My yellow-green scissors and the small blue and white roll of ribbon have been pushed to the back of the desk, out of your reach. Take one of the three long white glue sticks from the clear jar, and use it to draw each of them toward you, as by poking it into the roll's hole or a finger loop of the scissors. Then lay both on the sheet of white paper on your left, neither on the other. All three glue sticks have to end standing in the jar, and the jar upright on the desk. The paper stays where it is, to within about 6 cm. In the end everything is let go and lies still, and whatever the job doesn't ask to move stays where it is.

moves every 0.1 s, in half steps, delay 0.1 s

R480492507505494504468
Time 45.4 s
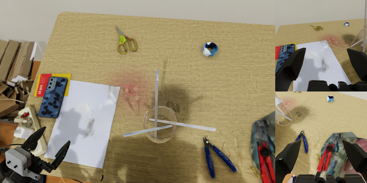C569 R592632245469557576594505534082e573613183 L436630268544524586589500454082e447640203

R459484511510486508468
R421468524519474516480
R397456531525466523500e496504498
R376450534530460527500e499506502
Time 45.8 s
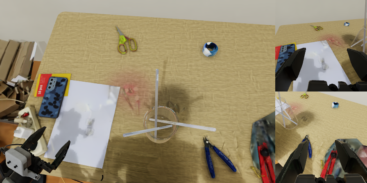C569 R584629248459550577590508543050e573615184 L436630268544524586589500454082e447640203

R367448535531456530500
R367446537533456531500
R372450534529458529500
R388460526524464527500
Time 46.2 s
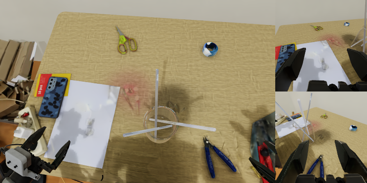C569 R563621256435527571575510565050e573618187 L436630268544524586589500454082e447640203

R404468519519468523500
R430478513512476518500
R447482509508482512500
R468490504505490509500
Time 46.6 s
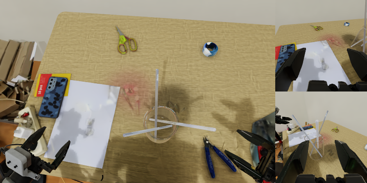C569 R548615260422511561562509578050e573622193 L436630268544524586589500454082e447640203

R483496500502494505500
R492498499
R494498500
R494498500
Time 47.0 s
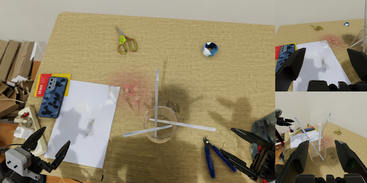C569 R546615261420508560560509579050e573623194 L436630268544524586589500454082e447640203

R494498498
R496498498
hold
hold
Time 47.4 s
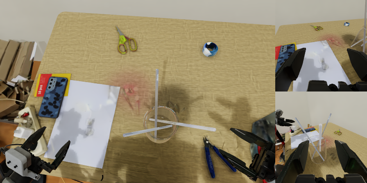C569 R546615261420508559559510580050e573623194 L436630268544524586589500454082e447640203

hold
hold
R480498511
R462498524
R445500534498500499482
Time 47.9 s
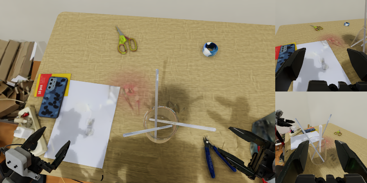C569 R544614262419507559559509580050e573624195 L436630268544524586589500454082e447640203

R440504536496502500482
R447506530496502500489
R458508524
R477508514
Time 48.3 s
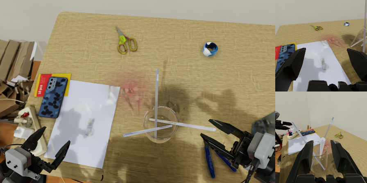C569 R534614268420507559560509580032e574625202 L436630268544524586589500454082e447640203

R489506506
R497504501498500499468
R500502500498500499468
R500502500498500499482
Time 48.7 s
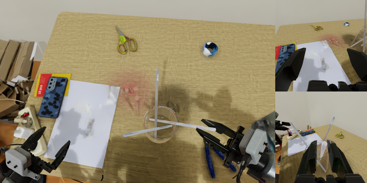C569 R532614269420507559560510580013e574625203 L436630268544524586589500454082e447640203

R500502500500500500493
R499502502501500498493
R501502503501502498493
hold
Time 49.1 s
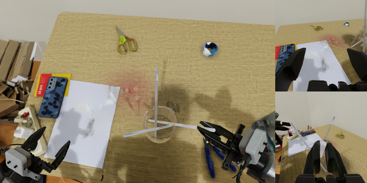C569 R532614269420507559560510580007e574625204 L436630268544524586589500454082e447640203

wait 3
R505478498499500497493
R510454496496500494493
R515428491494500493493
R519416486494500498493
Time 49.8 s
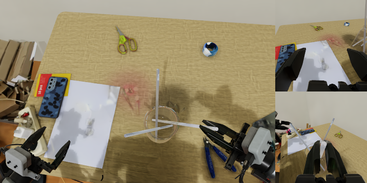C569 R533610269421512560560508579007e577621205 L436630268544524586589500454082e447640203

R530406480
R538398476
R544388472500500506493
R547384469500498506493
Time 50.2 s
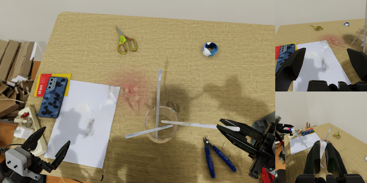C569 R538595266422516560561507579007e582608208 L436630268544524586589500454082e447640203

R549384470501498507493
R549384470501498507493
R544408481503500508493
R545428495505504509493
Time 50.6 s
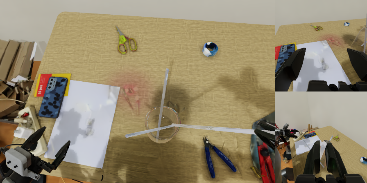C569 R545577261420516558560508580007e583594207 L436630268544524586589500454082e447640203

R537472519511504509493
R533502541517504507493
R528536563520504508493
R527552578523506507493
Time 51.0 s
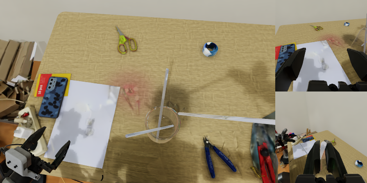C569 R551573265421508560561506579007e583592208 L436630268544524586589500454082e447640203

R514560592520510508493
R501562600517512507493
R479564606510514508493
R466568611503518508493
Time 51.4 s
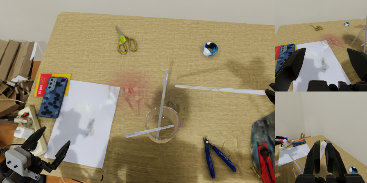C569 R553583281424496565565501576007e583600212 L436630268544524586589500454082e447640203

R447570615494520509493
R440568616490522509493
R432566615485524509493
R430564614485526509493
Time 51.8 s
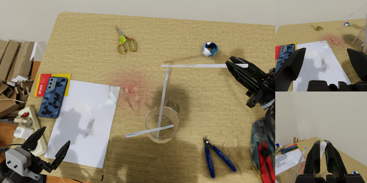C569 R543594301432493573573507568007e579608226 L436630268544524586589500454082e447640203

R428562613484526507493
R430558614484526507493
R434552614486526507493
R433552611486524507493
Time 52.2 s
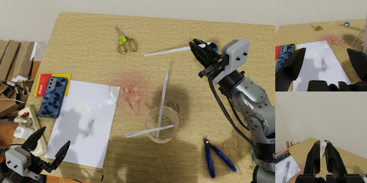C569 R528605320443497582581519556007e568614241 L436630268544524586589500454082e447640203

R445542599491522507493
R457534584494520504493
R469522561497516503493
R479510546498512499493
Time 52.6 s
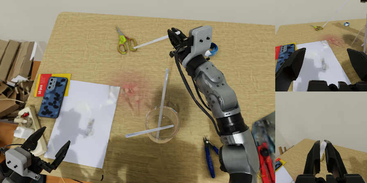C569 R517614336454501589586528544007e552614252 L436630268544524586589500454082e447640203

R488494525
R491488511
R490482503507498499493
R487480499505496498493
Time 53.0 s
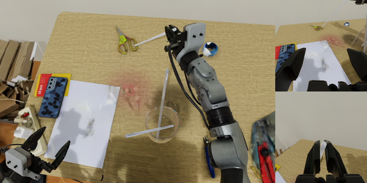C569 R517617340459503591588529538007e547612255 L436630268544524586589500454082e447640203

R486480498504496500493
R486480498504496500493
R489482500504496500493
R492486499
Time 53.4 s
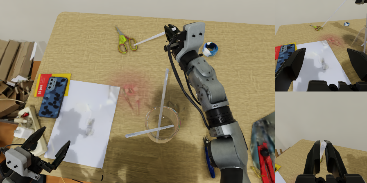C569 R516616340459503591588528539007e547612255 L436630268544524586589500454082e447640203

R494492500
hold
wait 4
R499512502
R499524502502498501493
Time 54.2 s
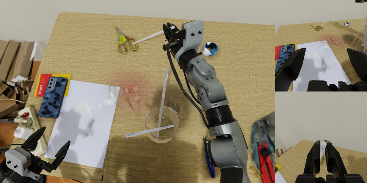C569 R515615340457502590587528541007e546611255 L436630268544524586589500454082e447640203

R499528502
R502530501
R510524497496498498493
R514516493494494500493
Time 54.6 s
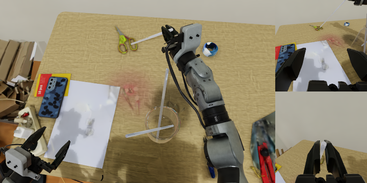C569 R514618341456500590586528542007e545612255 L436630268544524586589500454082e447640203

R515510489494490500493
R512506486494488500493
R514504486492488499493
R515502484491488501493
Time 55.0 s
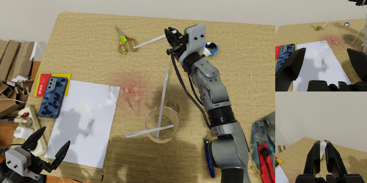C569 R517618339451503587585526547007e547612255 L436630268544524586589500454082e447640203

R514504482489484500493
R513504479489482500493
R513504479487482499493
R509502478487484499493
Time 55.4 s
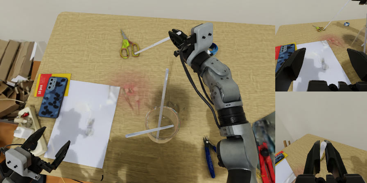C569 R520618336444507582580527553007e551610254 L436630268544524586589500454082e447640203

R507500477487484499493
R503500476490484498493
R504500474488484497493
R500500472488486497493
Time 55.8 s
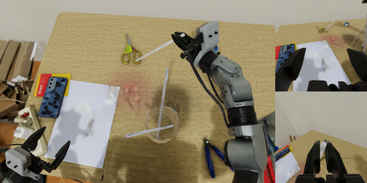C569 R521616332436512576576528559007e554608254 L436630268544524586589500454082e447640203

R499498470489486495493
R496498468489486495493
R496500466487488495493
R496500466487490495493
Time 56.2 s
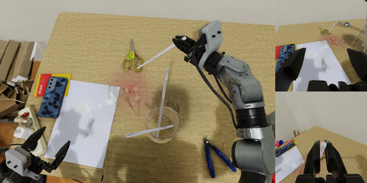C569 R522615328431518570572527564007e558606252 L436630268544524586589500454082e447640203

R493500465487488495493
R495502465486490497493
R495504465486490497493
R491502464487488495493
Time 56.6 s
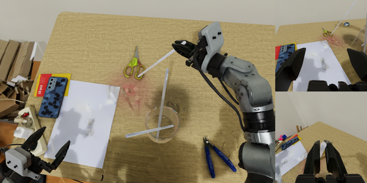C569 R521614322428524565569527567007e560605251 L436630268544524586589500454082e447640203

R494502467487490495493
R495500470486490497493
R496482483489494500493
R497462497493498501493
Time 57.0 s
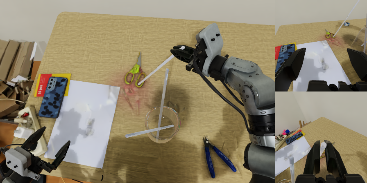C569 R520612317425531559566527570007e562602251 L436630268544524586589500454082e447640203

R501454507
R505460509496502505493
R507482505
R507498503
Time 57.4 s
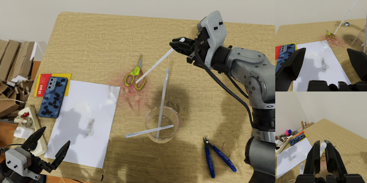C569 R519604318424530558565528570007e560597252 L436630268544524586589500454082e447640203

R506504502
R506504502
R504502502
hold
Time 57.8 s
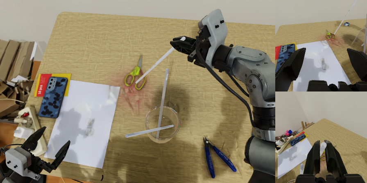C569 R519604318424531558565529570007e560596253 L436630268544524586589500454082e447640203

hold
hold
hold
hold
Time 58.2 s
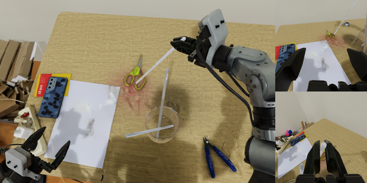C569 R519604318425531558565530569007e560596253 L436630268544524586589500454082e447640203

hold
hold
hold
R524496503500508500493 L515510517497500503487
R547492506500516500493 L532518532491500505487
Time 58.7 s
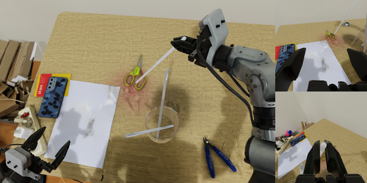C569 R520604318425531558566530569007e560596252 L437630268544524586589500454079e447640203

R583484508500530500493 L560536559485502509492
R604480510502540501493 L579548577480504511500e491508537
R616476512503546503493 L592556591477504514500e484508560
R613478514503546503493 L600560594474504515500
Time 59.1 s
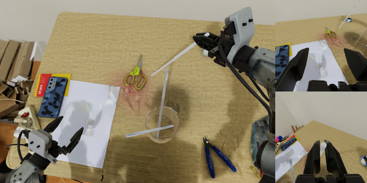C569 R535602320439532573579529554007e565596249 L446635279543533584589501454069e447642209

R611482515503546503493 L602564593472504515500
R612490517503546503493 L599566590472504517500
R611498519503548503493 L598572589469504518500
R612502522504550502493 L596574588469502518500
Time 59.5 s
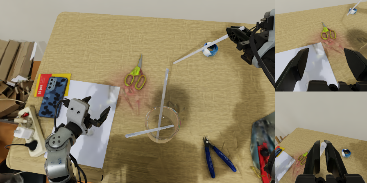C569 R554600323461530587591530530007e569596246 L464643297542547578587502451069e447643227

R611506525504552502493 L592574587469502518500
R610510527504552502493 L593572585471502518500
R593516525502546501493 L580562575475504518500
R580516522503540499493 L568552566481504516500
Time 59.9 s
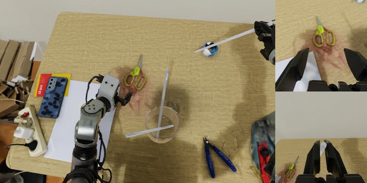C569 R571602327488528595595531502007e569597246 L481654313538563568586502450069e456640245

R555510518503528497493 L549536550487502512500
R542502515503520497493 L538522539493502508500
R523498507503512497493 L521506523
R509498504502506496493 L514496514
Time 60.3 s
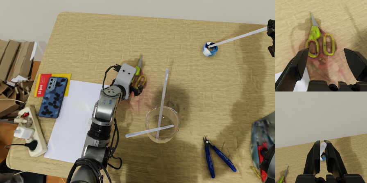C569 R580604330504528596594532487007e567597247 L488662321534571561586502449069e464636253

R501496503 L511486509
R497496501 L511482509
R499496502 L511482509506502500500
R497494501 L511482509506502500500
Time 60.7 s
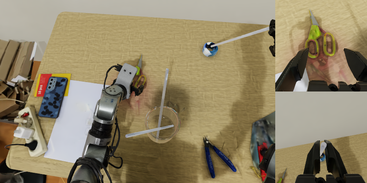C569 R581604331506527596594532485007e567597248 L488663322534572560586502449069e464635254

L508486507
L505490504
L503494503
L502496501
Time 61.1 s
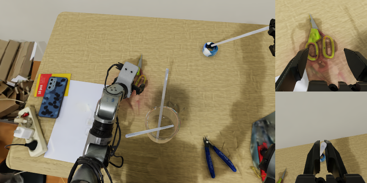C569 R580604331506527596594531485007e567597248 L489661322534571562586504449069e465635254

hold
hold
hold
hold
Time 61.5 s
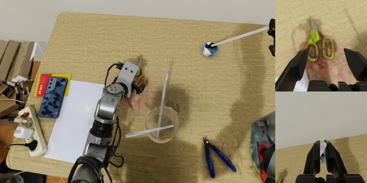C569 R580604331506527596594531485007e567598247 L490660323534571562586504448069e465635254

R499518502 L502522505
R499540502502500501493 L504540510
R497552501 L504552510
R497544501 L500550506
R497520501 L497546503
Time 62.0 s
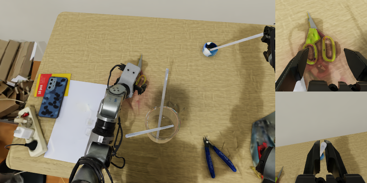C569 R581611331506527596594530485007e567602247 L491666324535571562585504448069e466635254

R499508502 L496542500
L496528500
L496514500
R500504500 L496506500
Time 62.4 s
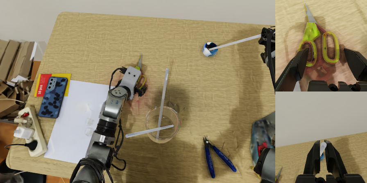C569 R580613331506526596594530486007e567604246 L491672324534571562585504448069e466636253

R500504500 L498504499
L498504499
R501504498 L498502499
hold
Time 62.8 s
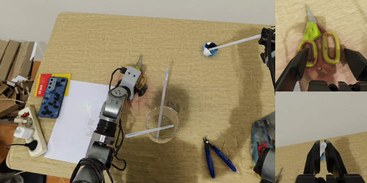C569 R580613331506526596594531486007e567604246 L491672324534570562586504448069e466636253

hold
hold
hold
hold
L500500500500500500460
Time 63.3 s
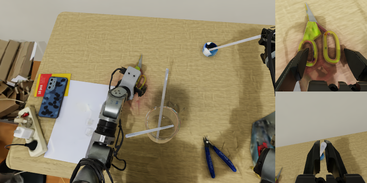C569 R580613331506526596594530485007e567604246 L490672324534571562586504448069e466636253

L498502499500500500460
L500500500500500500460
L500500500500500500460
L500502500500500500460
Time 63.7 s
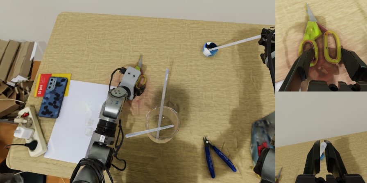C569 R580613331506526596594530485007e568604246 L490672324534571562586504449056e466636253

R488500493
R476500484
R467498480502496501493 L500476500
R462494482502492501493 L501452498
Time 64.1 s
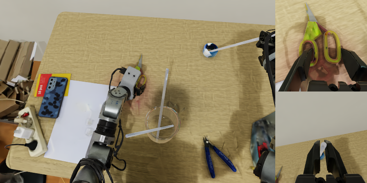C569 R579614329507527596594530485007e568607245 L490672324534571562586504449056e466636253

R456494482499486502493 L489432489
R447492481499480502493 L479422483
R444494479497476503493 L456446454
R444494477497476501493 L441474428
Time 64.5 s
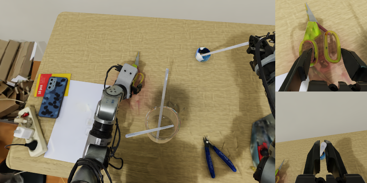C569 R571614326498527596595531493007e569610242 L487663321533571562586505449056e463636252

R442496479497476503493 L431484416
R440496478498474504493 L432480416506502496490
R441496480498474504493 L428480417506502496490
R439498480497474503493 L424482415506502496490
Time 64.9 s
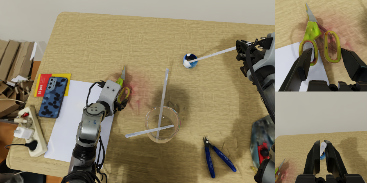C569 R561613322484529594595531507007e570611241 L473664306532573561586504450056e452641240

R438498482497476503493 L424482417506502496490
R434502482497474503493 L423482419508502497490
R433500484497474503493 L428482428507502499490
R433502484497474503493 L430482433509502499490
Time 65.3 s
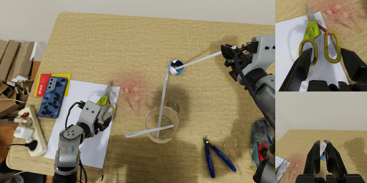C569 R551613319470530590592533520007e570611241 L459664289533573560586503450056e442641223

R429502484495474502493 L445492450509502499490
R427500483497474503493 L455502462506500500490
R426500485497472501493 L473516481
R426500485497472501493 L478532485
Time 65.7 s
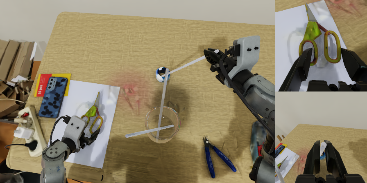C569 R539613316456532584588534533007e568612243 L450664280534571562586504449056e440638209

R428500486497474501493 L487540490
R426502485495476502493 L492542493
R438498488497480503493 L493528495
R450496490497482503493 L491516494
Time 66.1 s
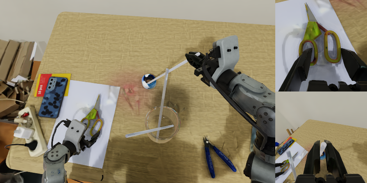C569 R528613313444533576582535545007e565611246 L449670279535570563586503449056e441638206

R478472500497490501493 L493506495
R496450505 L494504493
R507448505 L494504493
R509458504 L494504493
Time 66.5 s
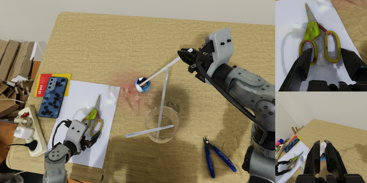C569 R524607313440533573579535550007e563607249 L449671279535570562586503449056e442639206

R507474503 L495502496
R506488502 L495502496
R502496501 L496502498
R502494501 L496502498
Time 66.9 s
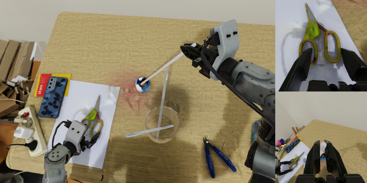C569 R525604314440534572579536549007e563603250 L449671278535570562586503449056e442638206

R502494501
R502494501
R502494501
R500496500
hold
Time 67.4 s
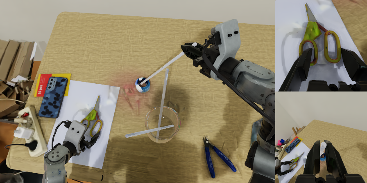C569 R525603314440534572579536549007e563603250 L449671278535570563586503449056e442638206

hold
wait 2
L498500499500500500514
L498500499500500500511
L500500500500500500509
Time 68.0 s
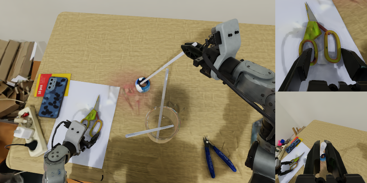C569 R525603314440534572579537549007e563603250 L448671278534570562586503449061e442638206

L504496502
L504496502
L504496502
R516486487504500502493 L503470503
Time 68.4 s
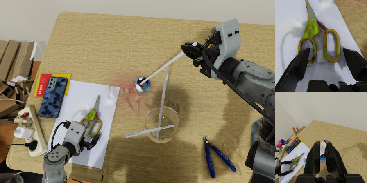C569 R525603314440534572579537549007e564603250 L448672278534571562586503449066e441638206

R535474473507500503493 L503444503
R563452450516500504493 L519430516501504498516
R579442433519498506493 L539432531502508496516
R591428420523498507493 L572458557500512496510
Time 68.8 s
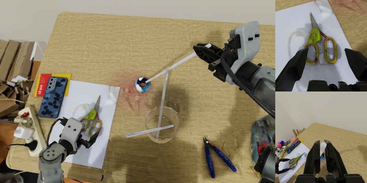C569 R533598309440528575579535550007e568602245 L449662280533570563585506448076e439638210

R592426416525498508493 L595482575498516495500
R593426410526496506493 L611500588497518497500
R591428408526494504493e546474402 L611510588494520500500
R570430392529486499493e536472400 L613514589491520501500
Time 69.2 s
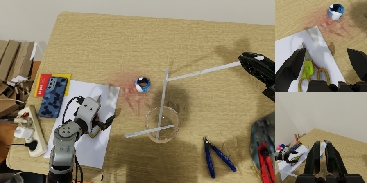C569 R550586294439515577578530556007e578600231 L466656296542567562580505440081e441639229

R551434380528480494493 L608514589493520501500
R503446370526470485493 L596514578495516502500
R475456365523468475493 L584510571497516501500
R453476382518470473493 L563506553499512502500
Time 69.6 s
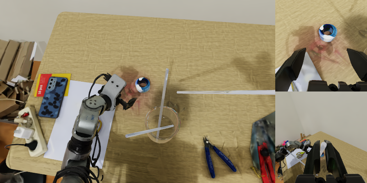C569 R556575274428507569569517570007e583596216 L484657311549568555573503432081e451637247

R452490401511474474493 L547502543502510501500
R463498431506484481493 L528498522
R476506453499490487493 L516492513
R491508479496496494493e499494480 L512488507
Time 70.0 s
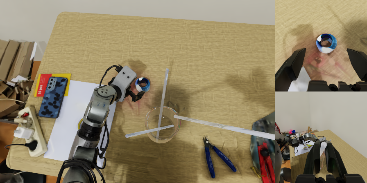C569 R548572257419512557557500582007e583595212 L490659317550569552570502429081e456634253

R500508496494500498493e500496483 L512486507
R503504503 L512486507
R504500506 L512486507
R507504509495504502493 L509490506
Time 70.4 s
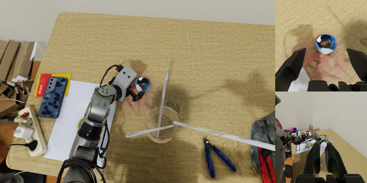C569 R547572254418514555555498583007e583594210 L491658318551569552570503428081e456634253

R507506509495504502493 L506494502
R506506507495504502493 L502496501
R504506506
R503504503
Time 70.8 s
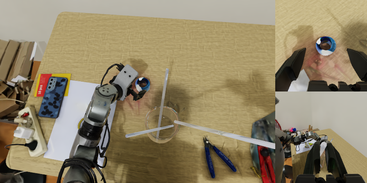C569 R548572255418514556557499582007e583594210 L491657318551568552569503428081e456634254

hold
hold
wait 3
R485516511498500495493 L511522511
R471532523495500491493 L522542520
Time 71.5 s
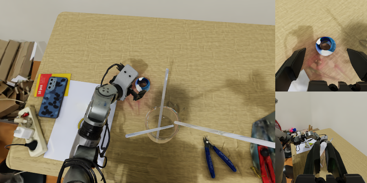C569 R548573256419514557558501582007e583594210 L492657318551568553569503428081e457634254

R454548529492498488493 L523556522
R450552534493498486493 L518558518
R449560531492498488493e500508500 L510554513
R451564530495498491493e500514500 L507550509
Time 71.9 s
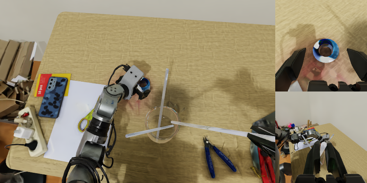C569 R542581261421524557558501581007e583596212 L496666321551568552569503428081e461634255

R455572527498496495493 L502532505
R458574524 L501514503
R463578522
R469578522
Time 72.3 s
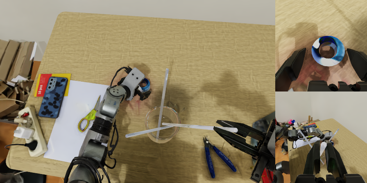C569 R534595265420528554557503582007e583601212 L496671322551568553570503428081e462634255

R477564521506500496493
R482550517506502496493
R486538514506502496493
R488534513
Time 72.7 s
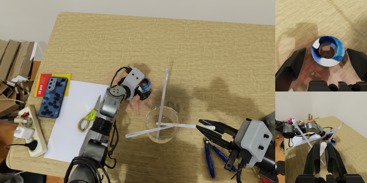C569 R530606268420528554557503582007e582609212 L496671322551568553569504428081e462634255

R492518510
R498504506
R499496502
R499494502
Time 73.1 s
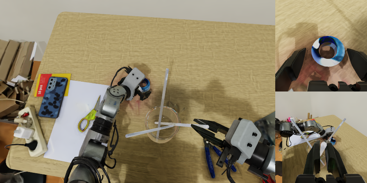C569 R529610269421529554557502582007e581612212 L496671322551568553569504428081e462634255

R501494503
R501494503
R501494503
R500494500
R498496499
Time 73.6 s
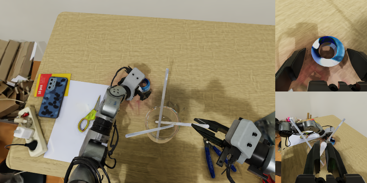C569 R529610269421528555557501582007e581612212 L496671322551568553569504428081e462634255

R500496500
hold
hold
hold
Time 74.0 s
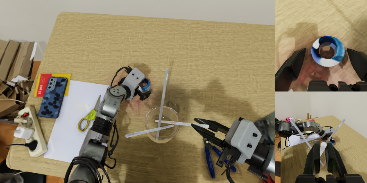C569 R529610269421528555557500582007e581612212 L496671322551568553569504428081e462634255

hold
R500500500500500500523 L500500500500500500460
R500500500500500500523 L500500500498500499460
R500500500500500500517 L502500501500500500460
L501502498500500500460
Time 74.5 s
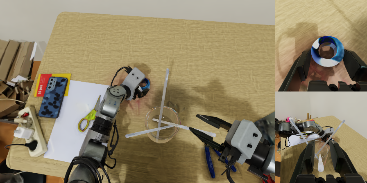C569 R529610270421528555557500582027e581612212 L496671322551568553569504428057e462634255

L501500498500500500460
L498500499500500500460
hold
hold
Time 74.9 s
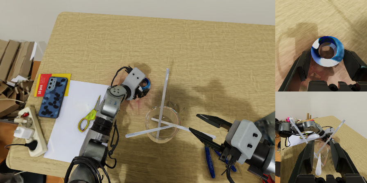C569 R529610270421528555557500582028e581612212 L497671322551568553569504428057e462634255

hold
R515494489 L498476499
R532490479 L498450499
R550486466 L477440497500494500490
R560480464 L458442496501490498490
R565480462500500500540 L416464490501482498490
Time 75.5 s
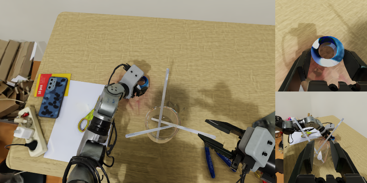C569 R534608265421528554557501582028e581613207 L494664322549569554571505429057e460634254

R567484458500500500540 L388484478499478497490
R569492457500502500539 L367492476500474496490
R569498457501502498520 L364488479502474494490
R557502467501502498508 L359486482504472495490
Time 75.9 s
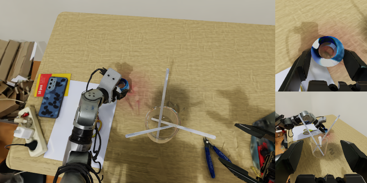C569 R546606258420527554557502582076e580613200 L473663318541570559580505440057e450635248

R543504474 L356486483503472497490
R524504484 L367488483503474497490
R512502492e497486480 L374490486503474497490
R503502497e500482483 L401500488503480497490
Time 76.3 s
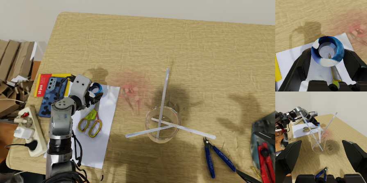C569 R553606254421527555557500582080e578614195 L449662314531569565588505453057e441635241

L420506489503484497490
R496496498 L445522493501488498490
L461532495501492498490
L477540497
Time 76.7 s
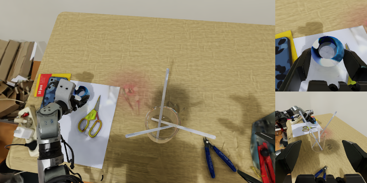C569 R553606254421528555558500582080e578612193 L437664312526569568592504460057e438634238

L484544496
Re500488489 L488528497
Re500488489 L488516497
L491506496
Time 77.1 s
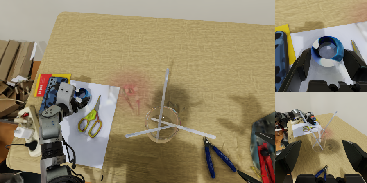C569 R553607254421528555557501582080e578612193 L436670312527568568592503461057e439635238

L493504497
L494502498
L494502498
L494502498
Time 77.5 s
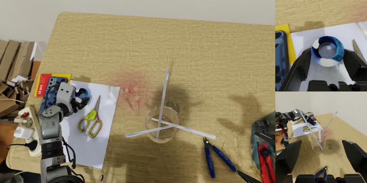C569 R553606254421528555557501582080e578611192 L436670312527568568592503461057e439635238

L494502498
L494502498
L496502498
L496502498
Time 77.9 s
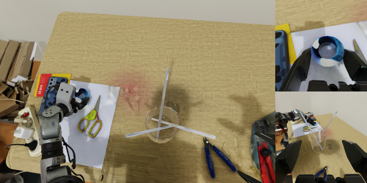C569 R553606254421528555557501582080e578611192 L435670312527568569592503461057e439635237

hold
hold
L499500497500498500516
L499500497500498500516
L500500500500500500513
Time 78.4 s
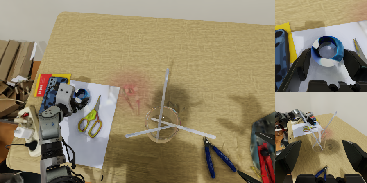C569 R553607254421528555557501582080e578611192 L435671311526568568593503462063e439635237

L505494504
L505496504
L503498503
L504498502
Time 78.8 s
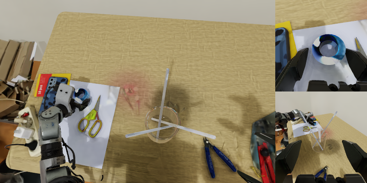C569 R553607254421528555557501582080e578611192 L434671311525568569593503462071e439635237

L502474496
L497450490
L492420477501500498511
L488402467503498497511
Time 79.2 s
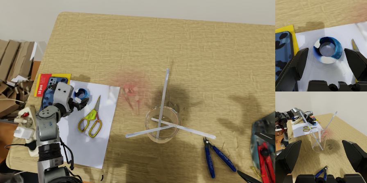C569 R553607254421528555557501582080e578611192 L434665310525568569592505462073e437634236

L489402459504498495507
L485406457506498496500
L488428465506500496500
L492446473506500496500
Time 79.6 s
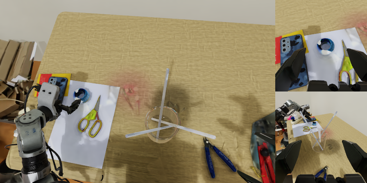C569 R553607254421528555557501582080e578611192 L431650304525566570593505462081e432631232

L495468485
L495484491
L495496496
L495500496
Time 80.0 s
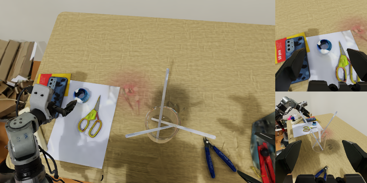C569 R553607254421528555557501582080e578611192 L431644301526564572592504462081e430629230

L497500497
L496500498
hold
hold
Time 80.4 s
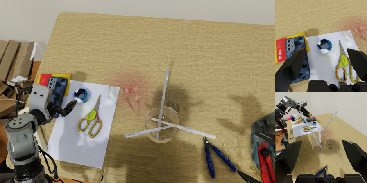C569 R553607254421528555557501582080e578611192 L431644301526564572593504462081e430629230

hold
hold
hold
hold
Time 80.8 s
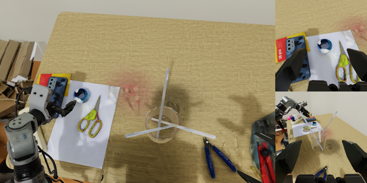C569 R553607254421528555557501582080e578611192 L430644301526564572593504463081e430629230

hold
hold
hold
hold
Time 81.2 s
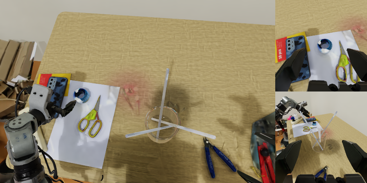C569 R553607254421528555557501582080e578611192 L430644301526565572593504463081e430629230

hold
hold
hold
hold
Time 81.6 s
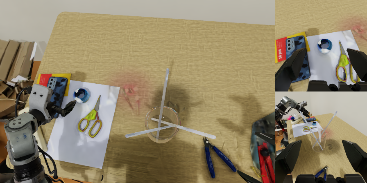C569 R553606254421528555557501582080e578611192 L430644301526565572593504463081e430629230

done
